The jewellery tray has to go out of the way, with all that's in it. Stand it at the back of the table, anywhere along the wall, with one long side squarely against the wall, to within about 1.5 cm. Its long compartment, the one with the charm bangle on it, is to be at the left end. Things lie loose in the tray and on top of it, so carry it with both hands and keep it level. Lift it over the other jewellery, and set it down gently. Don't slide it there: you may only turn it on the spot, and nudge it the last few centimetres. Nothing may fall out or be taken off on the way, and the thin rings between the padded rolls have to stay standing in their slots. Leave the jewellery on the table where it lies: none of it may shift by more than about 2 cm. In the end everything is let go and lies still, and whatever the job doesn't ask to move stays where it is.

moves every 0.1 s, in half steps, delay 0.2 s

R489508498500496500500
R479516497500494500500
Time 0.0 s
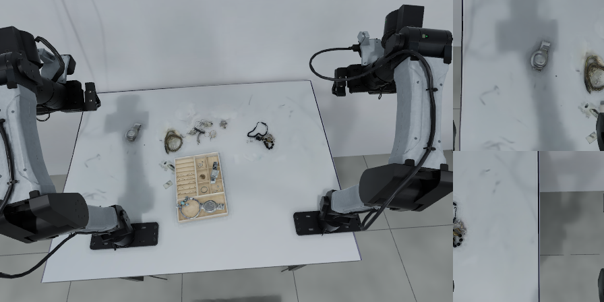C560 R579633373498589546600500504098 L401631362494587548600502509099

R456532493500486500500
R437538489503480499500
R434538490505480499500
R432536493508480498500
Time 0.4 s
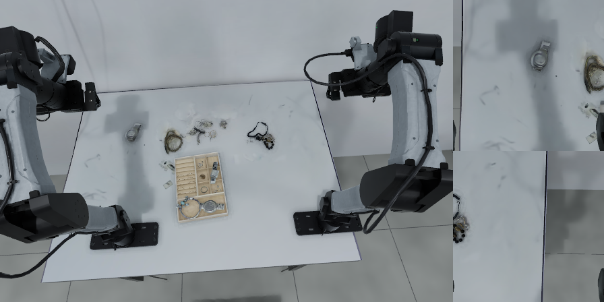C560 R575638372495590544600501510098 L401631362494587548600502509099

R434536498508482498500
R431538499508482498500
R431536499508482498500
R431536499508482498500
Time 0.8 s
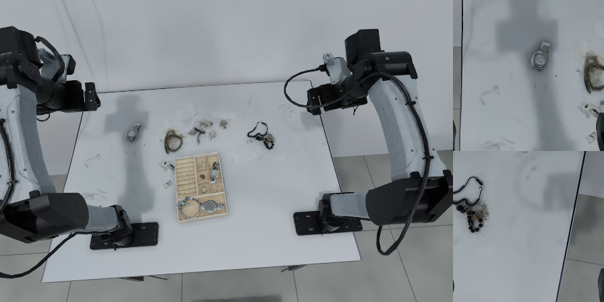C560 R562646370489590542597501524098 L401631362494587548600502509099

R431534499508480498500
R429532498509480501500
R428532497509480501500
R428532497509480501500
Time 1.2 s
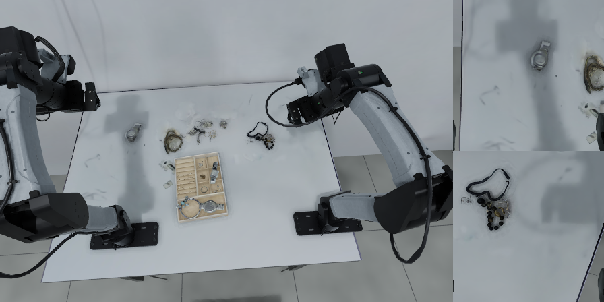C560 R550654368484590540592499538098 L401631362494587548600502509099

R425530498509478501500
R424530500509476501500
R423534501507476500500
R421538500505476499500
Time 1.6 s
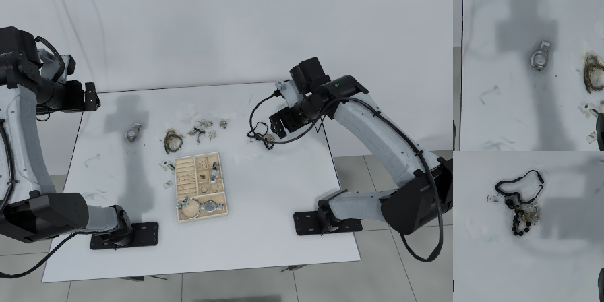C560 R539660366479589539586498550098 L401631362494587548600502509099

R419538499505474499500
R419534499504474500500
R418532501506470501461
R415532499506468501461
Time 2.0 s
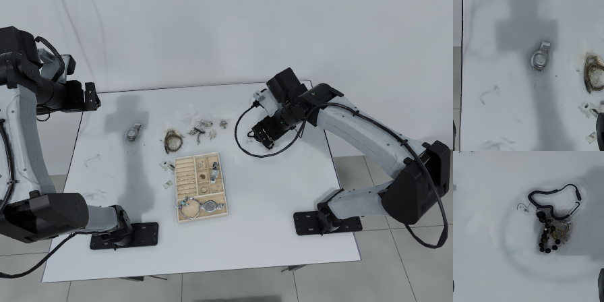C560 R526666364473589536577497564098 L401631362494587548600502509099

R417530496507466500479
R413530494505464499460
R412526493504460500460
R417518496505464503479
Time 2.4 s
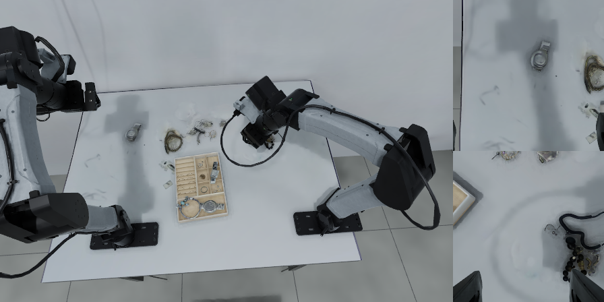C560 R512672362468589532565496576051 L401631362494587548600502509099

R411508497507460504500
R404502497508456507500
R414498496508462507500
R413504494506458506500
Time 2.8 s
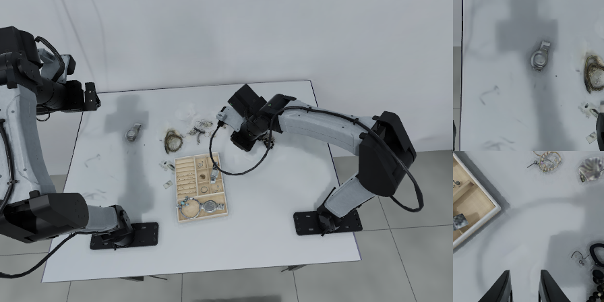C560 R502678361466590527552495585020 L401631362494587548600502509099

R415504490506454506500
R428500493504462505500
R432500490504460505500
R437498489504462505500
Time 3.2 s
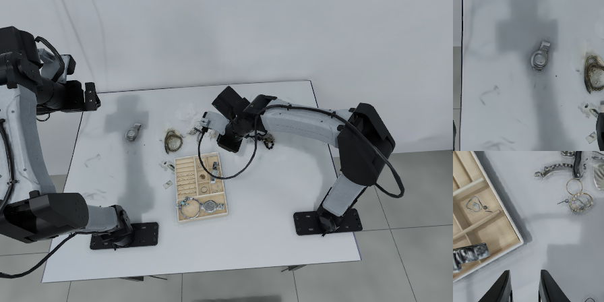C560 R489681360459589520532493594020 L401631362494587548600502509099

R439498490504462505500
R453498489502470504500
R460498489501472503500
R464496491501472503500
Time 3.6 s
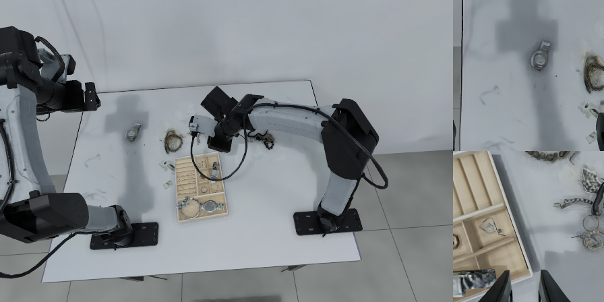C560 R481682359456588515517491598020 L401631362494587548600502509099

R465496489501472503500
R470500485499474502500
R473502482497476501500
R473502482498474499500
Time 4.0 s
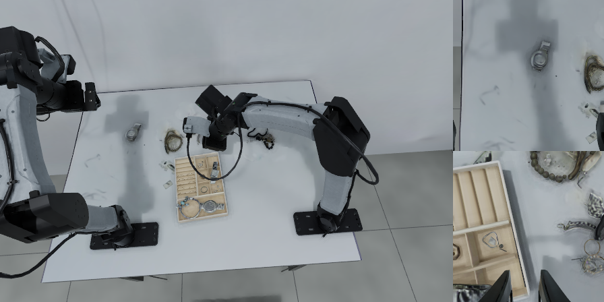C560 R477682359453587512507490599020 L401631362494587548600502509099

R474502485498470499500
R481502484497476498500
R487502483496480500500
R493502484496486500500
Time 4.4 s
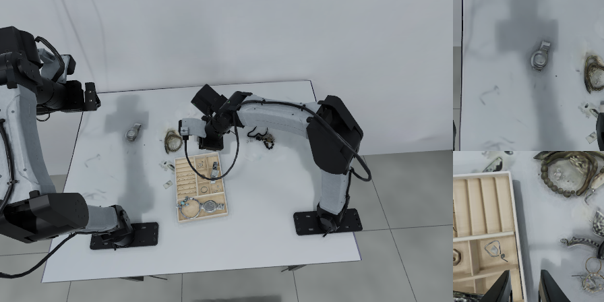C560 R473682359452587508496489599020 L401631362494587548600502509099

R495502485496488500500
R495502488497492498500
R494502490497494498500
R494502490496494500500
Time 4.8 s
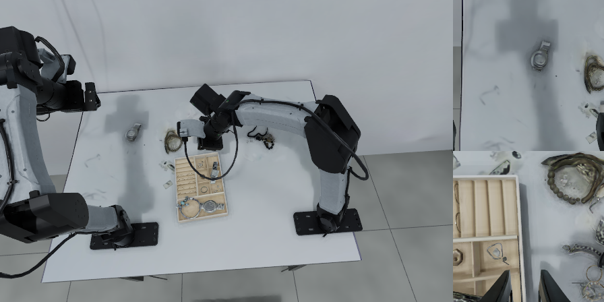C560 R473682358451587506491489599020 L401631362494587548600502509099

R494500490496496500500
R494500490496496500500
R494500490496496500500
R494500490496496500500
R494500490496496500500
R494500490496496500500
R495500493
R497502494
R499502495
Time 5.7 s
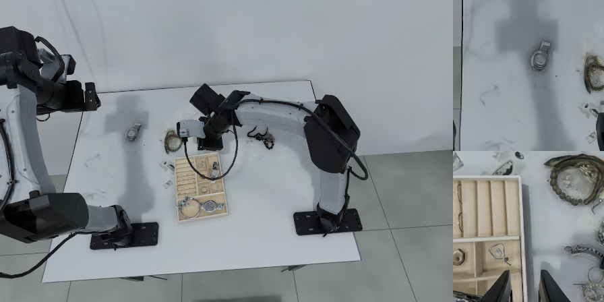C560 R472682357451587504490489599020 L401631362494587548600502509099

R500502496
R499502497
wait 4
R498506499499498497500
R496510502
R492528509497498494500
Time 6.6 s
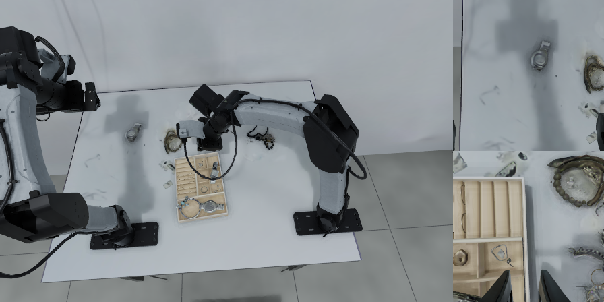C560 R472683357451587503489490599020 L401631362494587548600502509099

R490544513495498493500
R493550512493498492500
R498548508493500492500
R500536507497500494500
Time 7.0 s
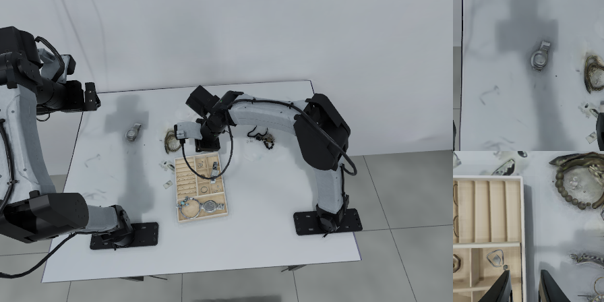C560 R471686358453588501487492599020 L401631362494587548600502509099

R499528509496500495500
R502526508498502496500
R502526508498502496500
R504522505
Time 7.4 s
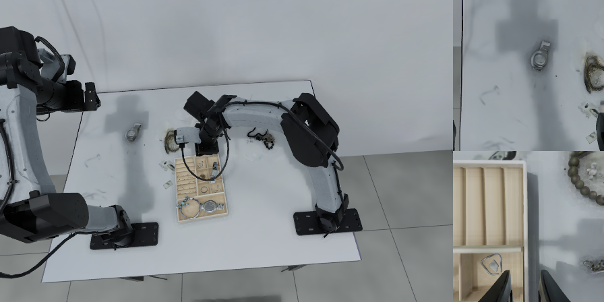C560 R470694358458591497486496599020 L401631362494587548600502509099

R503520506498502496500
R503520506
R503522506498502496500
R503516506
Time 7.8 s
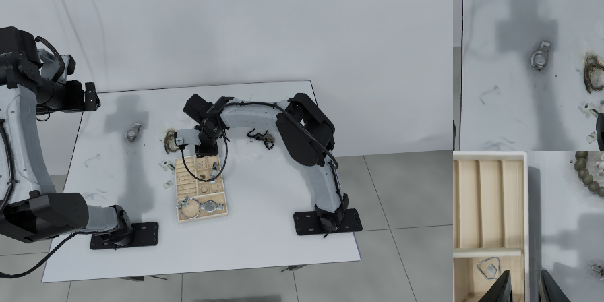C560 R470697358460592496486498599020 L401631362494587548600502509099

R502512508
R502510508498502499500
R502506508
R500504507
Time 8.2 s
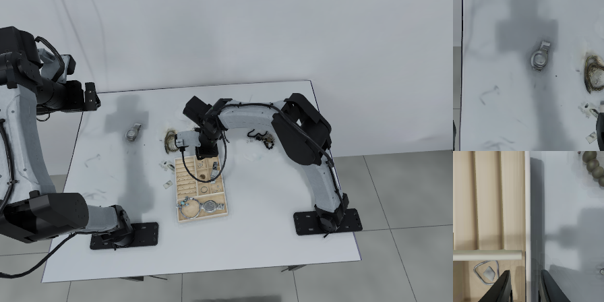C560 R470700358462592495486500599020 L401631362494587548600502509099

R503502506
R503502506
R503502506
R504502505
R504502505
R504502505
R504504505
R504504505
R504502505
R502504504
R502502504
R503502502
R502502504
R502502504
R502502504
R503502502
R503502502
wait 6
R502502501501500498490
R502502501500500500490
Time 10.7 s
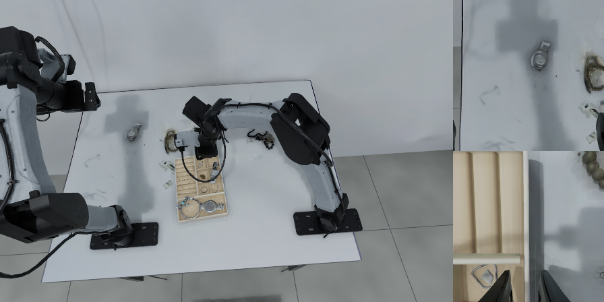C560 R470700358462592494486500599020 L401631362494587548600502509099

R502500501500500500492
hold
R500500500
hold
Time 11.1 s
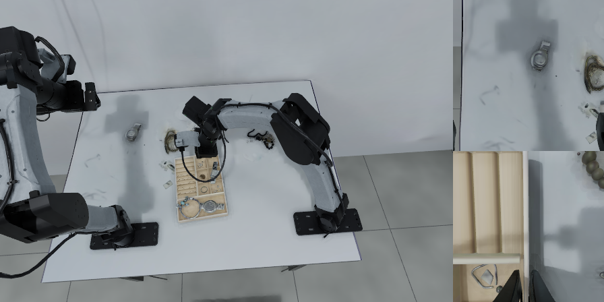C560 R470700358462592494486500599007 L401631362494587548600502509099

R501500498
hold
R501498498500500500495
R499498497500500500495
R502498501
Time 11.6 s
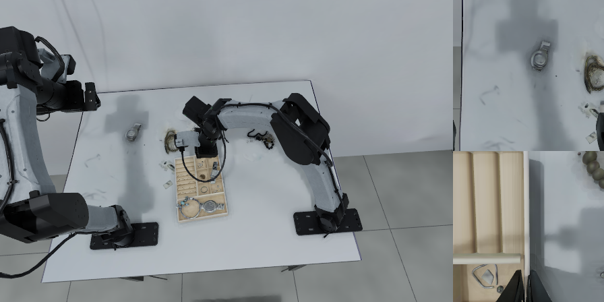C560 R470700358461592494486500599004 L401631362494587548600502509099

R503498499501504498500
R510490499503512499500 L501502498
R516482500503518499499 L504504498
R529484498503532499499 L513518489497498494500
R540484498501544498499 L523528481497498489500
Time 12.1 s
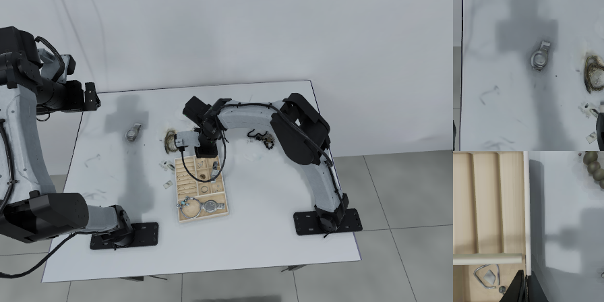C560 R470700358461592494486500599003 L401631362494588548600502509099

R543484497503552499499 L539540469497496482500
R542482499502554501499 L552546466498496476500
R534482501502548501499 L548536473501496475500
R529482503503546502499 L550538474502494473500
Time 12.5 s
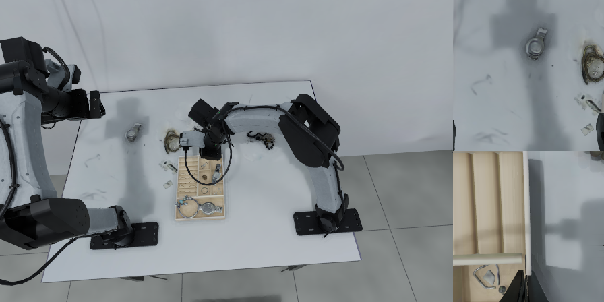C560 R474700357461592501502500600003 L403637358498590544599498510099

R527482502505544503499 L554542476503492471500
R528480500505544503499 L559548470502492469500
R524480498507544504499 L562548469501492466468
R521478496507544504499 L562546469502490464468
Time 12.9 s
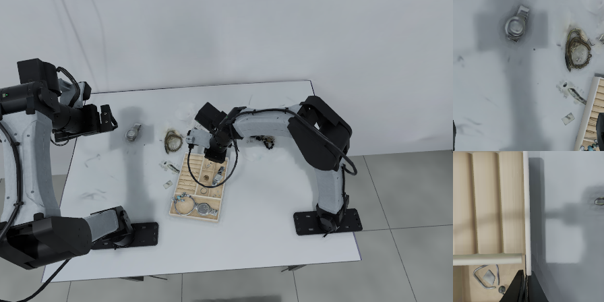C560 R479700357462592508520500598003 L410646352507591541598487514099

R520478498509542505499 L563546472502490464483
R520478498506542506499 L565546468502490464465
R520478498508542507499 L566544469505488464465
R520478498509542505499 L564544470505488464481
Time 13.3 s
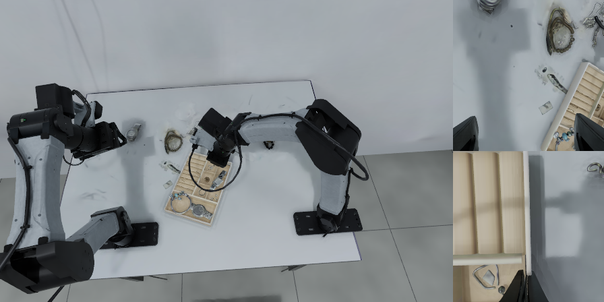C560 R482700355463592514536500593003 L419655345518590540594473519060

R521480496509542505499 L564542470504486461487
R522480494507542504499 L564542470505486459488
R522482494507542504499 L563540472505486459493
R525482494507544504499 L565540468505486459500
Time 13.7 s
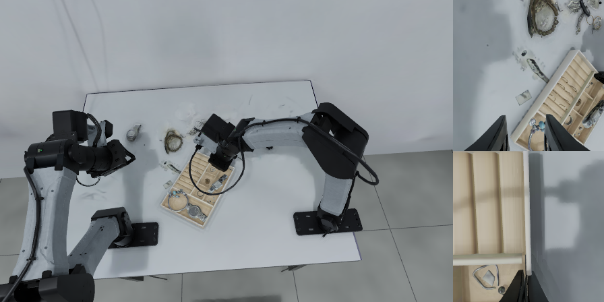C560 R485700353466592520549499587003 L427664338529585543588458523025

R527484490507548504499 L565536468508484458500
R527484490507546504499 L560532472506484462500
R529486487507548504499 L554528476506480462500
R529488487506546501499 L544524484506476466500
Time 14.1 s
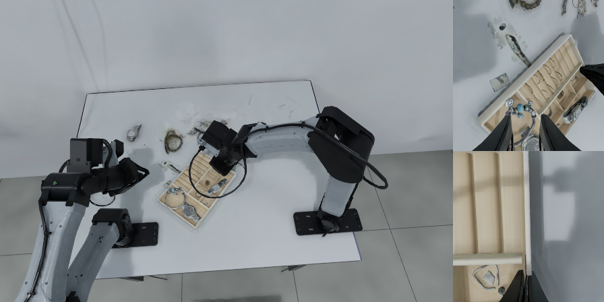C560 R487700351469592524561499579003 L436672331540579546580445525021

R529488487506546501499 L536522491505474471500
R524488491506538501499 L520512502502472476500
R529490489504538500499 L509506512502466480500
R530492488504536500499 L504502516504466481500
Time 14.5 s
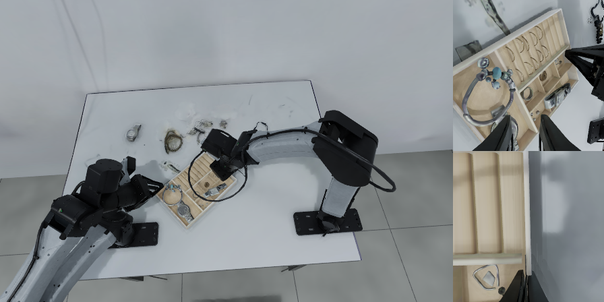C560 R489700347474592530574499567003 L446679323555570546569431522021

R532494484503536499499 L507504511507472483500
R531494486503534499499 L502502517506472485500
R529494489503528499499 L497498521507472488500
R529496487503526499499 L494494522506474490500
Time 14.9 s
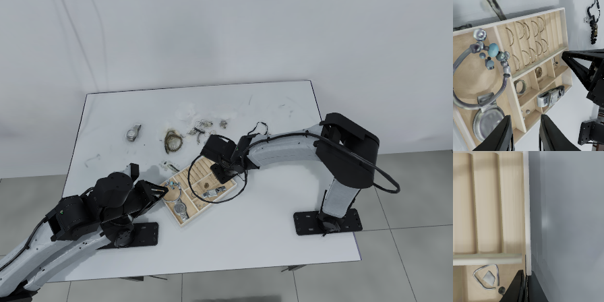C560 R491700345478592533582500557003 L449682321557567549564427525021

R530498485503526499499 L496494519506480490500
R529498482502528501499 L499496513505484491500
R525498485500524500499 L499496513504486493500
R524500486500520500499 L500494512505490496500
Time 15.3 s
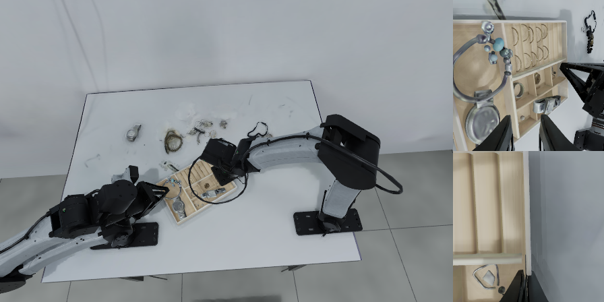C560 R492700344480592535587500550003 L449683322555564553559425529021

R522500490500516500499 L497494512505490496500
R519498490500512500499 L498496511504492498500
R518500492500510500499 L499498509504494498500
R517500491500508500499 L499498509504496498500
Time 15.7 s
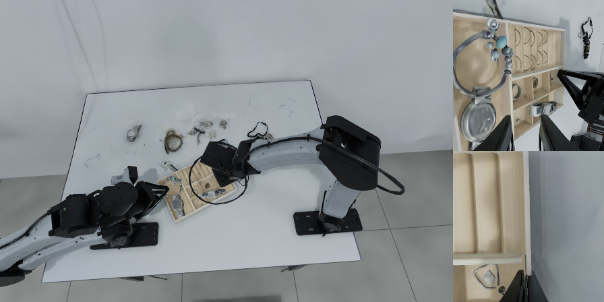C560 R493700343482592536590500545003 L449682322554563555557424531021

R517500491500508500499 L500498507
R517498491500508500499 L501498505
R517498491500508500499 L501496505
R517500491500508500499 L501496505
R517500491500508500499 L500496507
R517500491500508500499 L501496505
R517498491500508500499 L501496505
R517498491500508500499 L501496505
R514498492 L500496507
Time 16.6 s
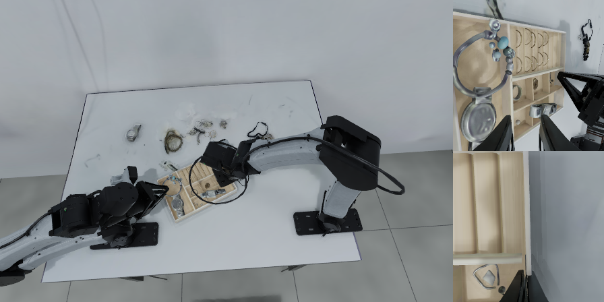C560 R494700343483592536590500544003 L449683322554563556557424531021

R511500493 L501496505
R511500493 L501496505
R508498493 L501496505
R507498495 L501496505
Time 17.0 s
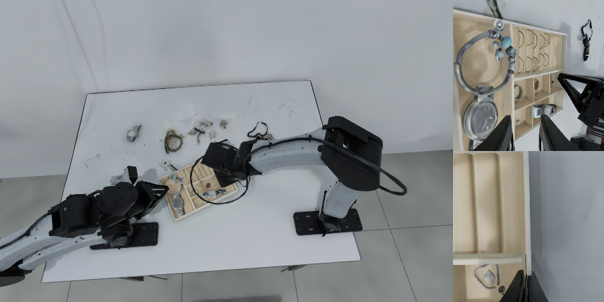C560 R494700343483591537591500542003 L449682322554563556557424531021

R505498496 L501496505
R505498496 L502496504
R505498496 L502496504
R505498496 L501498503
R505498496 L500498504
R505498496 L500498504
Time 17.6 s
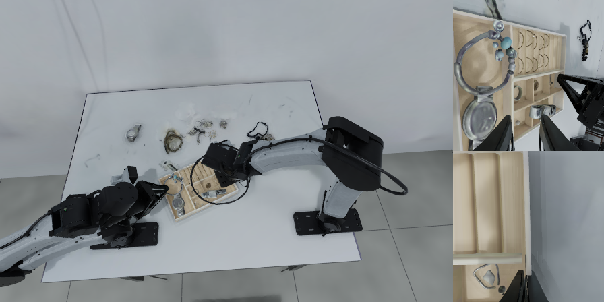C560 R495700343483591537591500541003 L449682322554563556556423531021

R505498496 L500498504
R504498498
R502498497
R502498497
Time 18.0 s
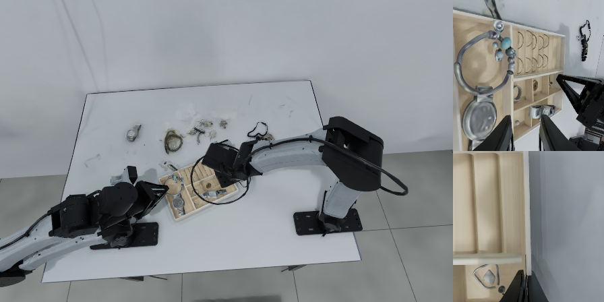C560 R495700343483591537591500541003 L449682322554562556556423531021

L501500503502500504500
R501498498 L501504503
L498512503498498515500
L494522503493498524500
R500500500 L492530502490498533500
L492526502489498535500
L492522502490498533500
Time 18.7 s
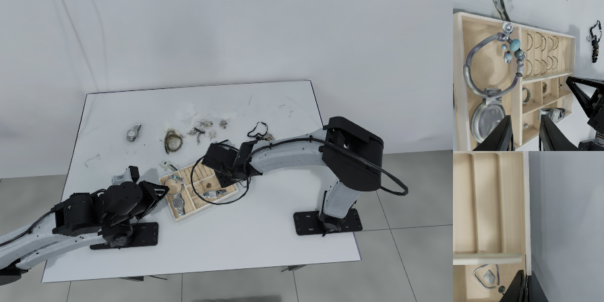C560 R495700343483591537591500541003 L449685323549568555562429533021

L494514503493498533500
L497500505497498521500
L497498505497496517500
L497498505498496515500
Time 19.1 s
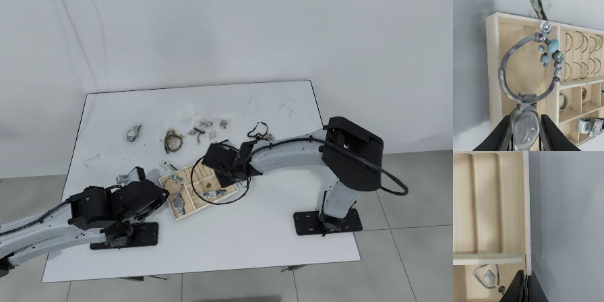C560 R495700343483591537591500541003 L447691322533581549575446538021

L494502506496496519500
L495498504498496515500
L495496504498496515500
L495498504498498515500
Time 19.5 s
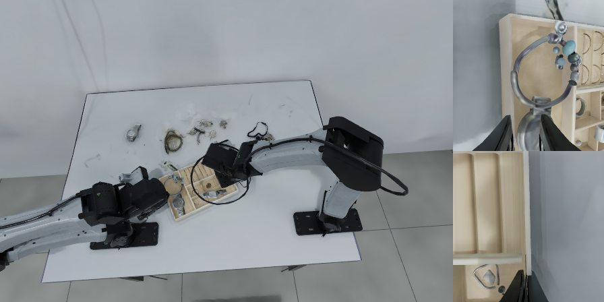C560 R495700343483591537591500541003 L446694322525585546580455540021

L494498506498496515500
L495496504500496512500
L497492505500498507500
L499488506
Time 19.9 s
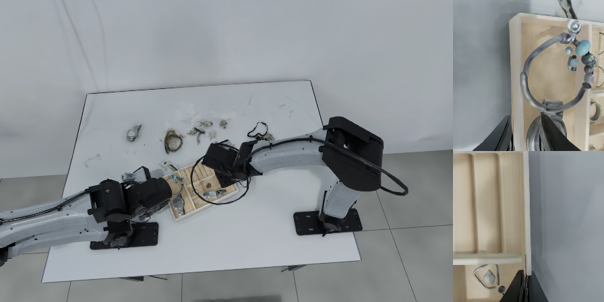C560 R495700343483591537591500541003 L445695322518588544583463541021

L497488505
L498488503
L498488503
L497488505
L497488505
L498488503
L498490503
L498490503
L498490503
L498490503
L498490503
L496490502
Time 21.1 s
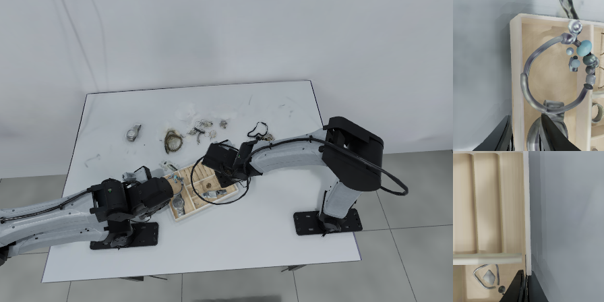C560 R495700343483591537591500541003 L446695322517588544584464541021

L495494501
L491498499
L491502499
L491502499
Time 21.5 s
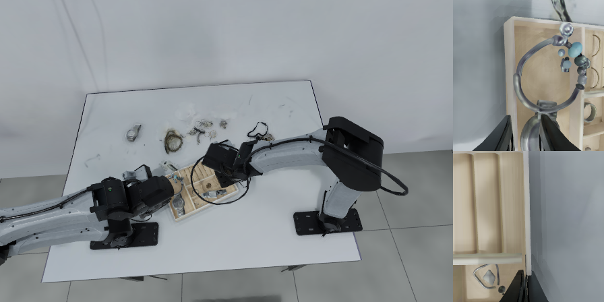C560 R495700343483591537591500541003 L446694322517588544583463541021

L493502500
L494502499
L494502499
L493502500
L493502500
L494502499
L494502499
L494502499
L493502500499498506500
L491504499499498509500
L492510498494498518500
L494514499493498524500
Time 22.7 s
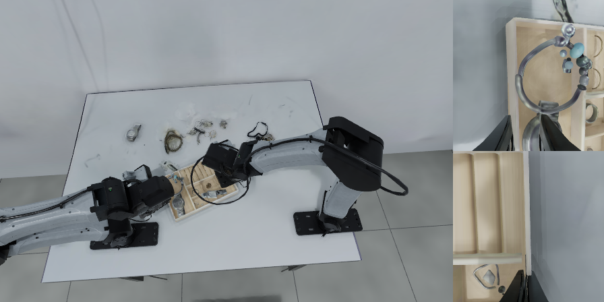C560 R495700343483591537591500541003 L446694323516588544584465541021

L495518497491500527500
L497520498490500529500
L499518497492500525500
L501516498491500523500
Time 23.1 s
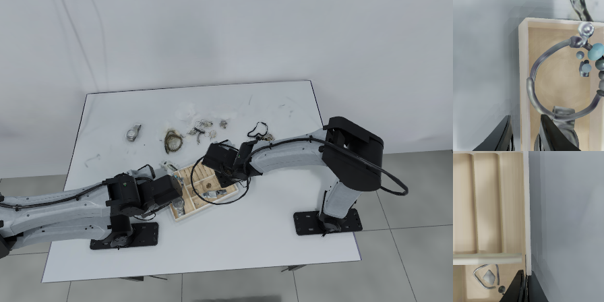C560 R495700343483591537591500541003 L445697322503592540588479543021

L501512498495500516500
L500512500495498516500
L498514499495498516500
L500512500496500514500
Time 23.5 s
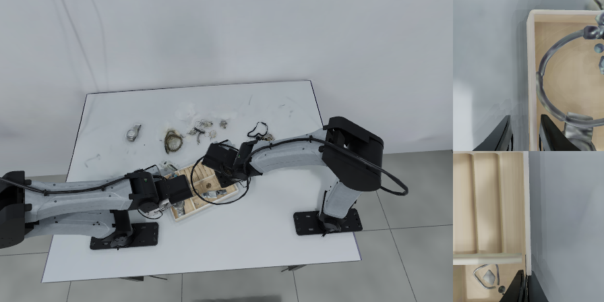C560 R495700343483591537591500541003 L445700322490593535590493544021

L498510499497500510500
L498506499499500506500
hold
hold
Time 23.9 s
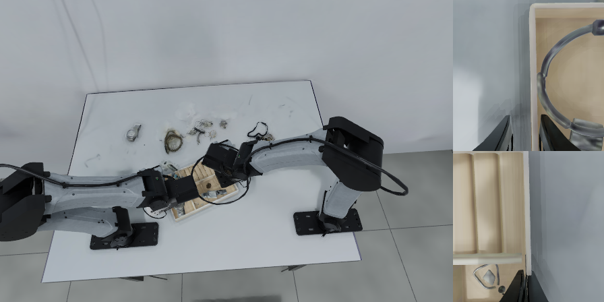C560 R495700343483591537591500541003 L445702322483593533590501544021

L497498498
L497498498
L497498498
L495500497
L495500497
L495500497
L494500499
L494500499
L494500499
L494500499
L494500499
L495500497
L495500497
L495500497
L495500497
L495500497
L495500497
L495500497
L495500497
L495500497
L495500497
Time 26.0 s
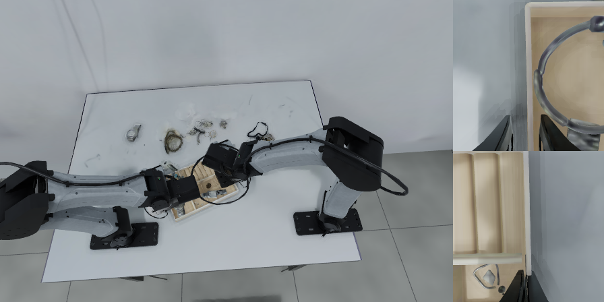C560 R495700343483591537591500541003 L446702322483593533590501544021

L497500498
hold
hold
hold
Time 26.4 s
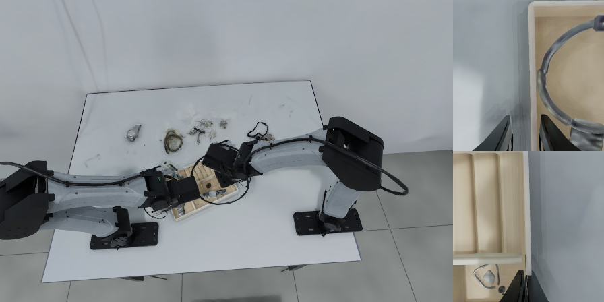C560 R495700343483591537591500541003 L445702322482593533590502544021

L500500500500500500489
L500500500500500500489
L502500501500500500492
hold
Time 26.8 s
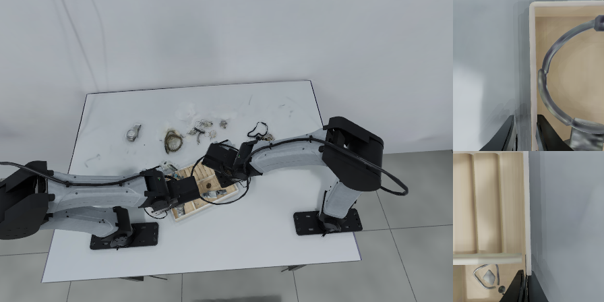C560 R495700343483591537591500541003 L445702322482593533590502544013

L498500499
R500498500 L497500501
hold
L498500499
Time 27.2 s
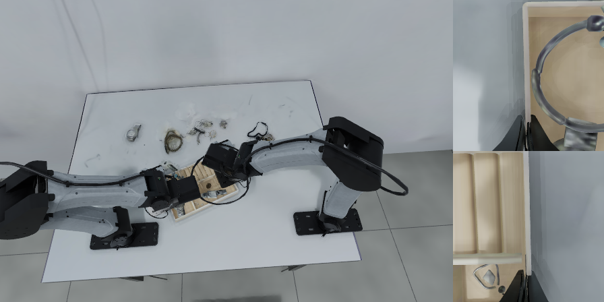C560 R495700343483591537591500541003 L446702322483593533590501544005

L500500500499500502496
hold
R500496500 L499496502
R500492500 L499494502
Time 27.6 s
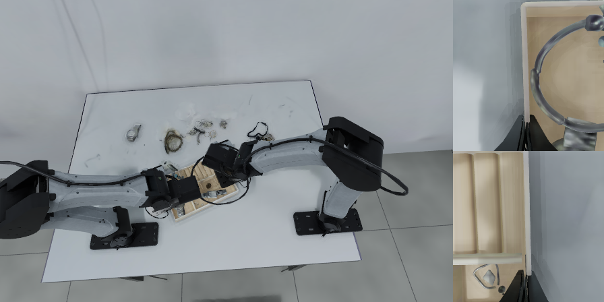C560 R495700343483591537591500541003 L446702322483593533590501543003

R499478502 L498478503
R500462504 L499464506
R499442509 L497444512500500500499
R497424517503502499499 L497430521
R496422523503504499499 L494428531503504499499
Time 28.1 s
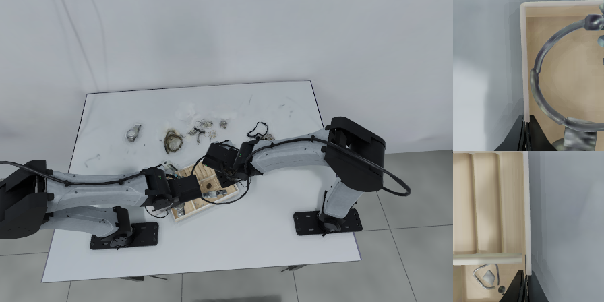C560 R495699342483592536592501540003 L446700322482593532591503542003

R497426526 L493432535
R499444522503504499499 L496452530
R499458518 L498466524503502499499
R499472513 L502480517
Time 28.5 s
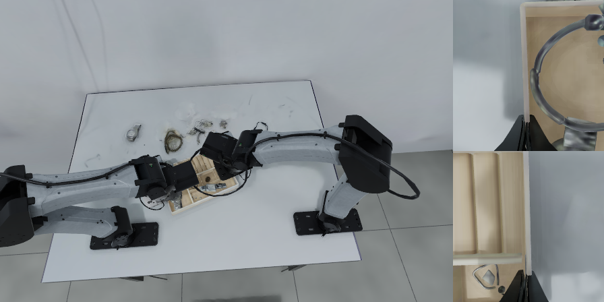C560 R495689344485592536592501538003 L446690325483593532592503540003

R497476512 L499486513
R496478511 L500488512
R496480511 L500490512
R495480513 L500488512505498499499
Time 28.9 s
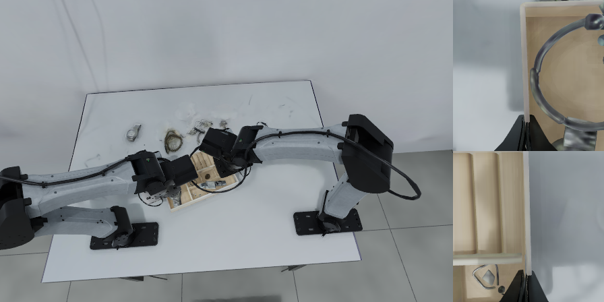C560 R495687345485592535593501537003 L446688326483594531592504539003

R495480513506500501499 L500488512505498499499
R495480513506500501499 L499488513505498499499
R495478513506500501499 L499490513505498499499
R495480513 L500490512505498499499
R495480513506500501499 L500488512505498499499
R495480513506500501499 L500490512505498499499
R495480513506500501499 L499488513505498499499
R495478513506500501499 L499490513505498499499
R495480513506500501499 L499490513505498499499
R493482512506500501499 L497490512
R493484512505500503499 L497492512
R493486512505500503499 L497492512
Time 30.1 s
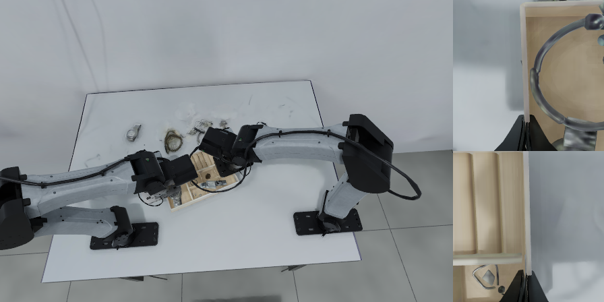C560 R496687345486593535593500537003 L446688326484594531592503539003

R493486512505500503499 L496492511
R491486511505500503499 L496492511
R491486511505500503499 L497492512
R491486511505500503499 L496492511
R491486511505500503499 L496492511
R491486511505500503499 L496492511
R492488509505500503499 L496492511
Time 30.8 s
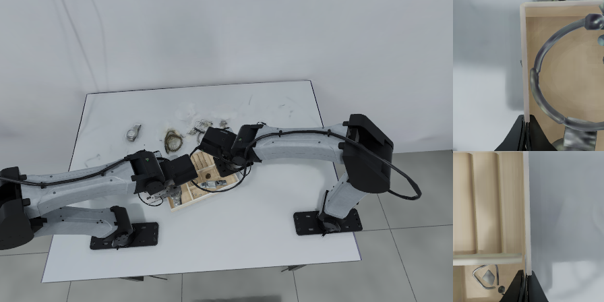C560 R496686345486593535593499537003 L446688326484594531592502539003

R492490509505500503499 L496494511
R491490508504498505499 L496494511
R492490514504500505499 L496494514
R493490517505500503499 L496494519
R494490534505502503499 L496494542504502500499
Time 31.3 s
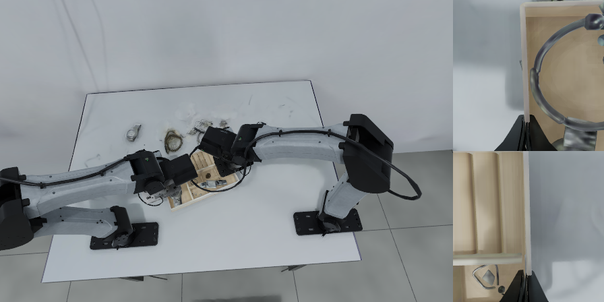C560 R496686345487593535593499537003 L446688327484594531592502539003

R497490549505504503499 L499494562504504500499
R499492569505504503499 L500494583504506500499
R500496576503506502499 L501496593503506502499
R498498575 L500500591502506501499
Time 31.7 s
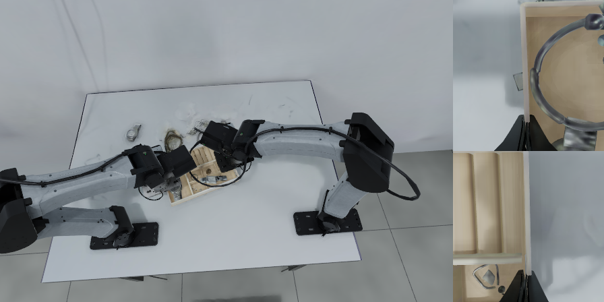C560 R497685349487592536594500535003 L447687332486593533593502537003

R498498575502506501499 L500500591502508501499
R498498575502506501499 L501500593502508501499
R498498580503508502499 L501500598502508501499
R496498558503506502499 L501500574503506499499
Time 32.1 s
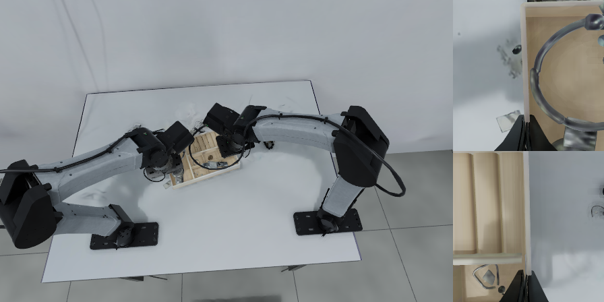C560 R498684359488592537595500531003 L447686344487593533594502533003

R495498560504506500499 L501500574504506500499
R497498565504506500499 L500500579504506500499
R498496580504508500499 L501498598504508500499
R497496565506506501499 L502500580504506500498
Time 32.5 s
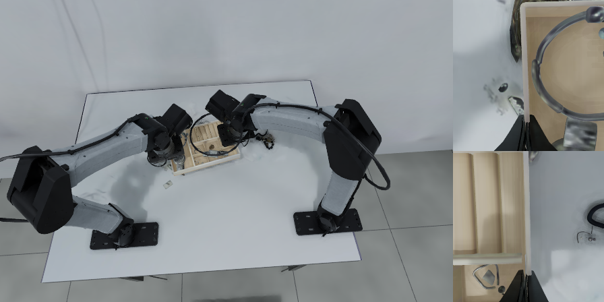C560 R499685369490593536596500526003 L448686357488594533596502528003

R497496565506506501499 L502500580505508499499
R497496568506506501499 L502498584505508499498
R496496583505508503499 L501498598504508500498
R495496569506506501499 L502500580505506499499
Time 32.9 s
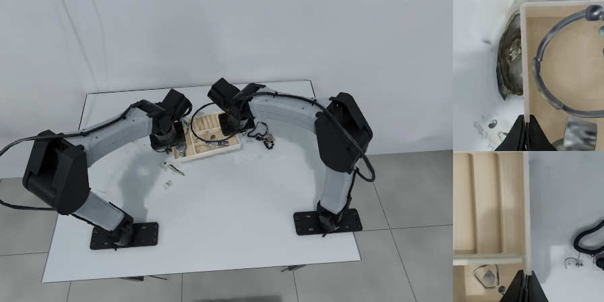C560 R500684379492593536597500522003 L449686368490594533597502524003

R496498567506504501499 L502500580505506499498
R498498571506508501499 L503502583505508499498
R497498584506508501499 L504500600505510499498
R494498566508506502499 L502500580505506499498
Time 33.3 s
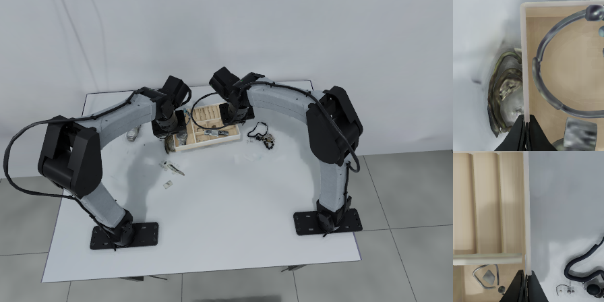C560 R501684388494593536598499518003 L449686380491594533598502521003

R494500566508506502499 L503500578505508499499
R498500571505508503499 L504502581504508500499
R496500586506508501499 L503502601505508499498
R493502568506506501499 L502502580505506499498
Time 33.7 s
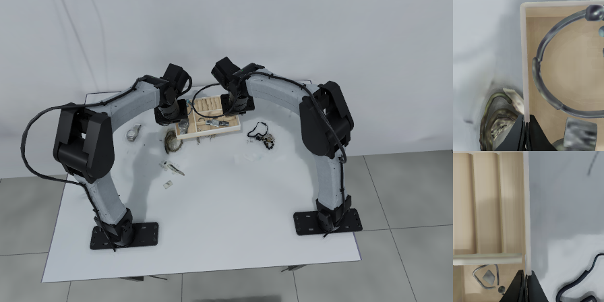C560 R503684397496593537599499514003 L450686391493594533599502516003

R495504564506506501499 L504506576503508499499
R498506566505508503499 L503506578503508499498
R498506582505510503499 L505508598505510499498
R494508566506506501499 L502510575505506499499
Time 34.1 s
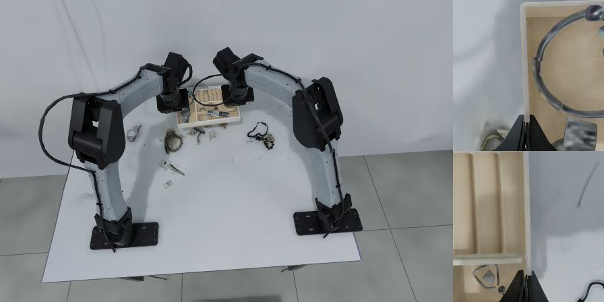C560 R503685407497593537599499510003 L451687403494594533599502512003

R495524560506506501499 L502526568504506498499
R497534556505506503499 L506536566503506499499
R497538561506506501499 L505540570504506498499
R492546549506504501499 L501548554
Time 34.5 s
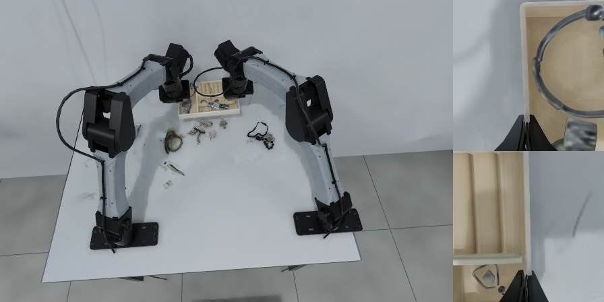C560 R504687416498593537600499506003 L451689414495594534600502509003

R490546533 L497548533
R490532524508502502499 L499534522505500499499
R490530524508500502499 L497532521
R491536523508500502499 L498538520505500499499
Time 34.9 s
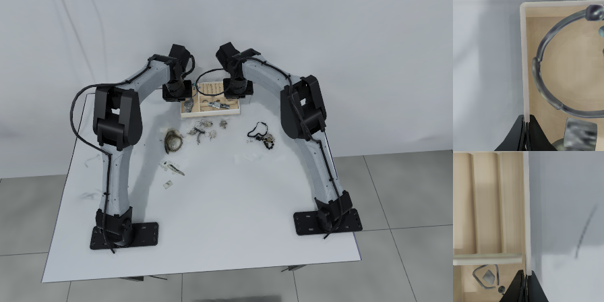C560 R505693420499593535600499504003 L452695420496595532600502506003

R491536523506500501499 L498536520
R491536520505502503499 L498538520
R491534520505500503499 L499536518
R492532518506500501499 L499532518
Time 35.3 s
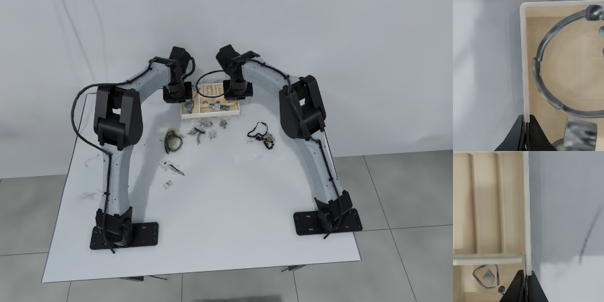C560 R505695421500593535600499504003 L452698420496595532600502506003

R492532518506500501499 L500534516
R493534519505502503499 L500536516
R494534518505502503499 L500534516504500498499
R494532518505502503499 L500532516
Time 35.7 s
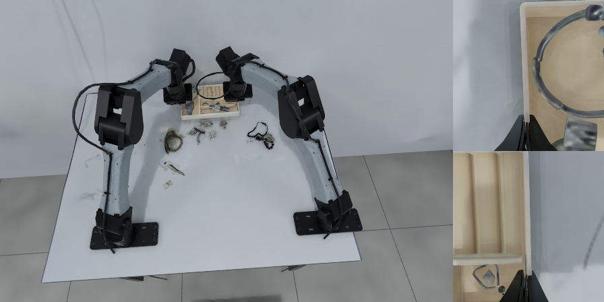C560 R505698421499594535600499505003 L452700420496595532600502507003

R493528517505502503499 L500528516
R493524517506500501499 L501526514
R494524515506502501499 L501526514
R494524515506502501499 L501524514
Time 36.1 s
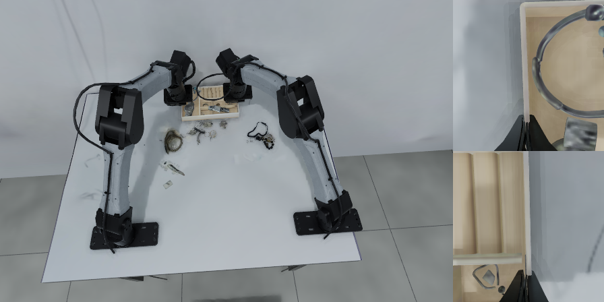C560 R505699421499594535600499504003 L452701420496595532600502506003

R494524515505502503499 L501524514
R494524515505500503499 L500524512
R494524515 L500524512
R495524513 L500524512
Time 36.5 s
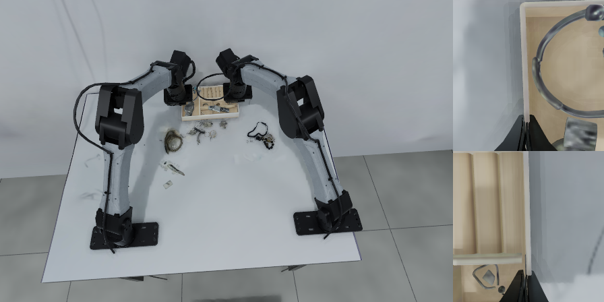C560 R505699421499593536600499504003 L452702421496594533600502506003

R495524513 L500524512
R493524512 L499524509
R494522510 L499524509
R494522510 L500524507
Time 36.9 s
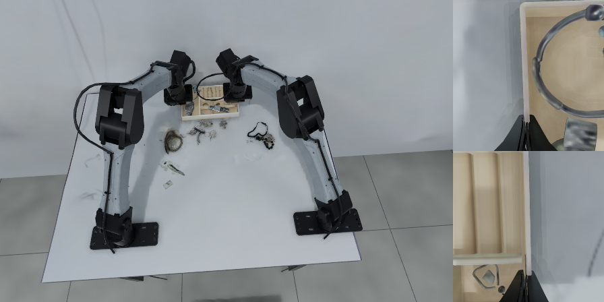C560 R505699422499593536600499504003 L452702421496594533600502506003

R494522510 L500524507
R494522510 L500524507
R494522510 L500524507
R495522509 L500524507
R496520507 L502524504
R496520502 L502522501
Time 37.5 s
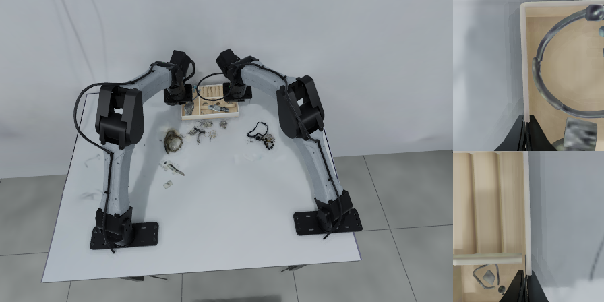C560 R504700423499593538600499504003 L451702422496594534600502506003

R496518502 L503522499
R496518502 L503522499
R496518502 L501522498
R496518502 L501522498
R496518502 L501522498
R495518501 L501522498
R496518500 L502522497
R496516500 L502520497
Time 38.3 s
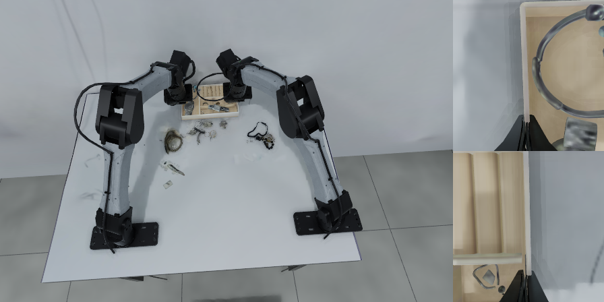C560 R504700423499592539600499504003 L451702423496594535600502506003

R497516498 L503518495
R498516496 L501518494
R498516496 L501518494
R498512496 L501514494
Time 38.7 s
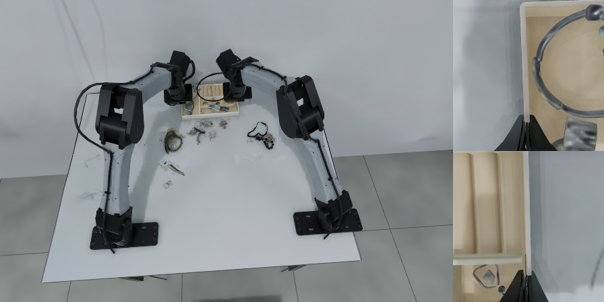C560 R504700424499592539600499504003 L451702423496593536600502506003

R498510496 L502512492
R497504498 L503506495
R497500498 L502500497
L502500497
R496498502 L503498502
R497500505 L502498508
R497504505 L502506508
R495510504 L501512505
R495510501 L502512501
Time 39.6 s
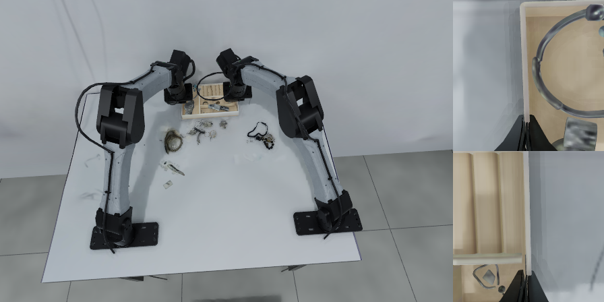C560 R504700424499592539600499504003 L451702424496593535600502506003

R496514500 L500516500
R496516500 L500518500
R496516500 L500518500
R497516498 L501518498
R497514498 L501518498
R498514496 L502518497
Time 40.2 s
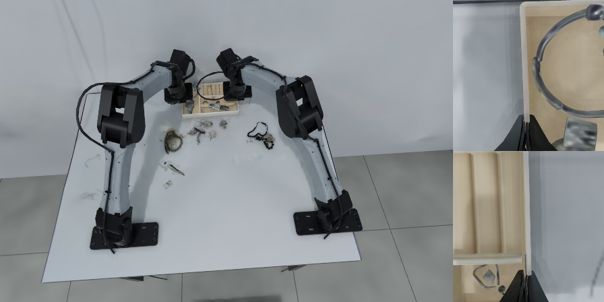C560 R504700425499592540600499504003 L451702425496593536600501506003

R498514496 L502516497
R498514496 L502518497
R498514496 L502518497
R498514496 L502516497
R498514496 L502518497
R498514496 L500518496
R498514496 L500516496
R499512495 L501516494
R499514495 L501516494
R499514495 L501518494
R499512495 L503516495
R499514495 L503516495
R499514495 L501516494
R499512495 L501516494
R499512495 L501516494
R499512495 L503516495
R499514495 L503516495
R499512495 L503516495
R499512495 L503516495
R499512495 L503516495
R499514495 L503516495
R498510496497500501509 L502512497496500500509
R499506497 L501508498
R499504497498500499514 L501504498498500499514
R499504497500500500505 L501502498500500500505
R501500498500500500505 L502498501503500499505
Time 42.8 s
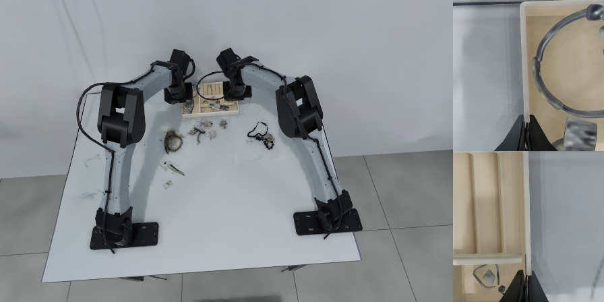C560 R504700425498592540600500504005 L451703425496593535600502506006

R503488499 L502494501
R504484498 L502492501
R505480499 L504488500
R507464500 L505472503
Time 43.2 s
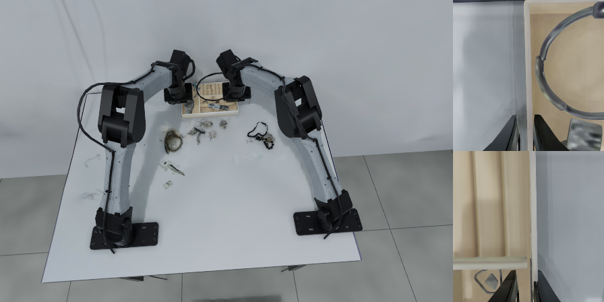C560 R503702426497592539600501505012 L451703425495593535600502507012

R506448501 L504456505
R505426503 L503434506
R508416502503500495500 L506412513506502497500
R510398487509500496540 L507386504515502497540
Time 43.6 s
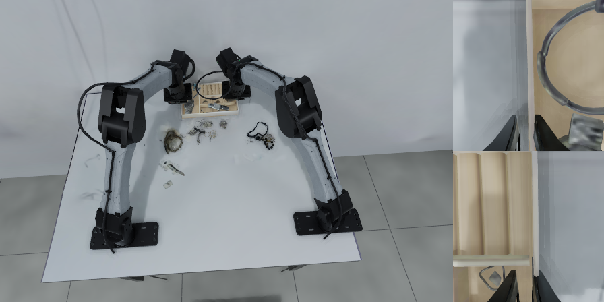C560 R503700426497592539600502505012 L450703424495594534600503507013

R516388472513500494540 L506370490522502499540
R519380456520502493540 L504360473528502500540
R515350451531502495540 L503342467538502499540
R510358462533502499537 L510360478538502499538
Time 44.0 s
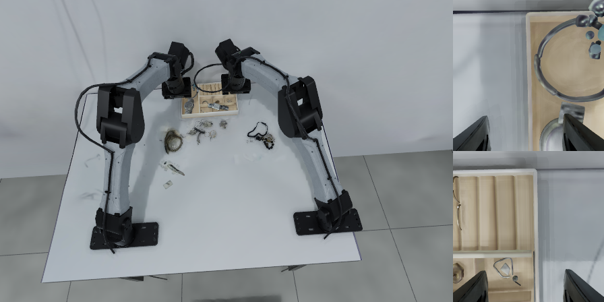C560 R503692426497591541600502505056 L450694423494594534600503508056

R507380481531502502518 L515388495536504498519
R511420497523504500500 L515422511530502497505
R516450500515504497500 L509450512520502498500
R516458500511504497500 L509452512518502497500
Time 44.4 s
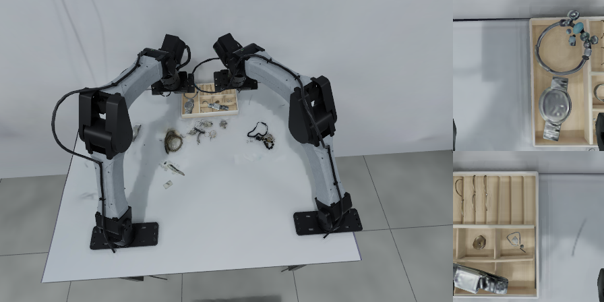C560 R502677420495587549600502507098 L450680418494590544600503507098

R514458499511504497500 L510446515518502497500
R514454499511504497500 L511446513518502497500
R514454499511504497500 L509448512518502497500
R513454498511504497500 L509448512518502497500
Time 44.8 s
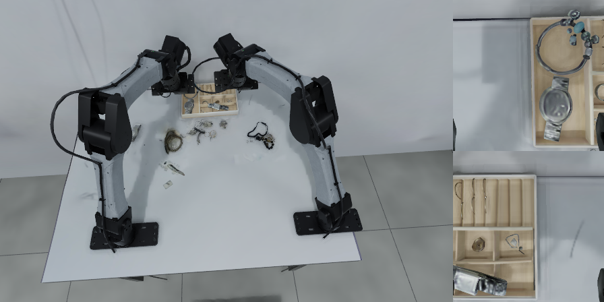C560 R502677420496586550600501506098 L450680418494590544600503507098

R513454498511504497500 L509448512518502497500
R513454498511504497500 L509448512518502497500
R513454498510502499500 L509448512518502497500
R513454498510502499500 L510450511515502497500
R511456497510502499500 L509458508513502498500
R511456497510502499500 L506474506508502498500
R509456496510502499500 L502488504
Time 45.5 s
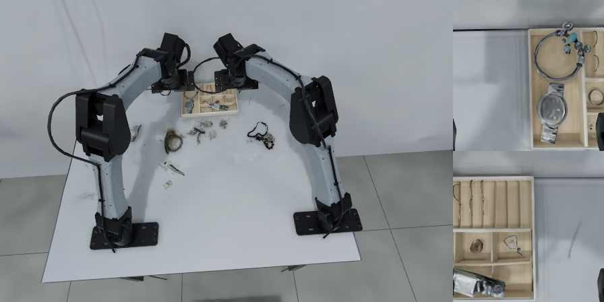C560 R503677420497586551600500505098 L451676419494587549600502507098

R509458496509502501500 L501492503
R509458496509502501500 L501492503
R507458495509502501500 L501492503
R507456495509502501500 L501494503
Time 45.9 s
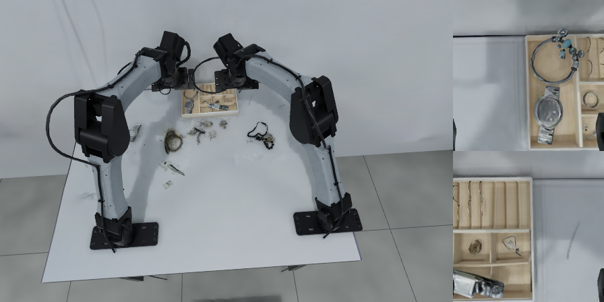C560 R503677420497586551600500505098 L451675419495586550600502507098

R507456495509502501500 L501494503
R507456495509500501500 L501494503
R507456495509500501500 L502494501
R507456495509500501500 L502494501
R506458497509500501500 L500494500
R506458497509500501500 L500494500
R505462499507500500500 L500494500
R505472499505500499500 L500494500
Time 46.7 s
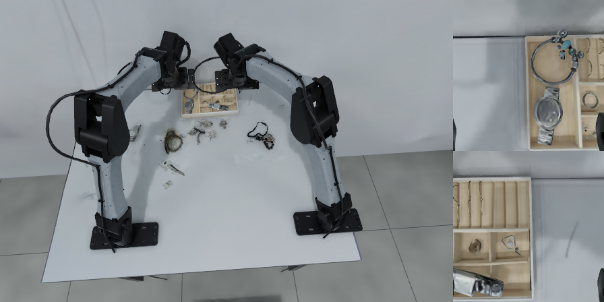C560 R503676420497585552600500505098 L451674419495586550600502507098

R505476499 L500494500
R505476499 L500494500
R504476498 L500494500
R504476498 L500494500
R505476499 L500494500
R505476499 L500496500
R504476498
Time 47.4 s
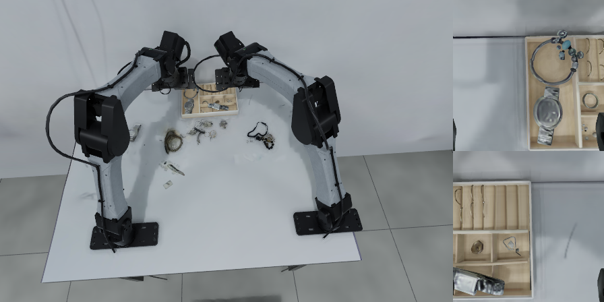C560 R503675420497585553600501505098 L451674419495586551600501507098

R504476498
R505476499
R505476499
R504476498
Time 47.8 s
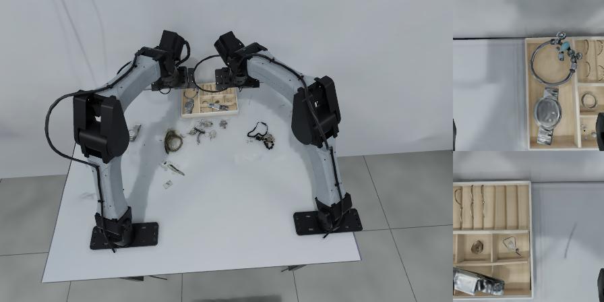C560 R504675420497585553600501505098 L451674419495586551600501507098

R504476498
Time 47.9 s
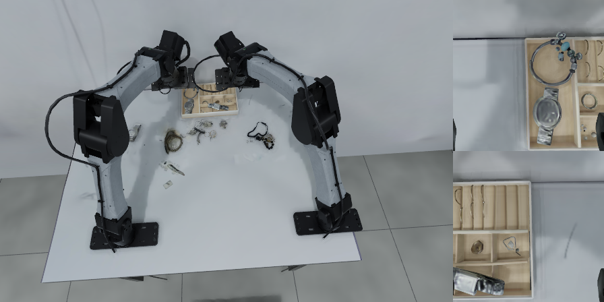C560 R504675420497585553600501505098 L451674419495586551600501507098

done
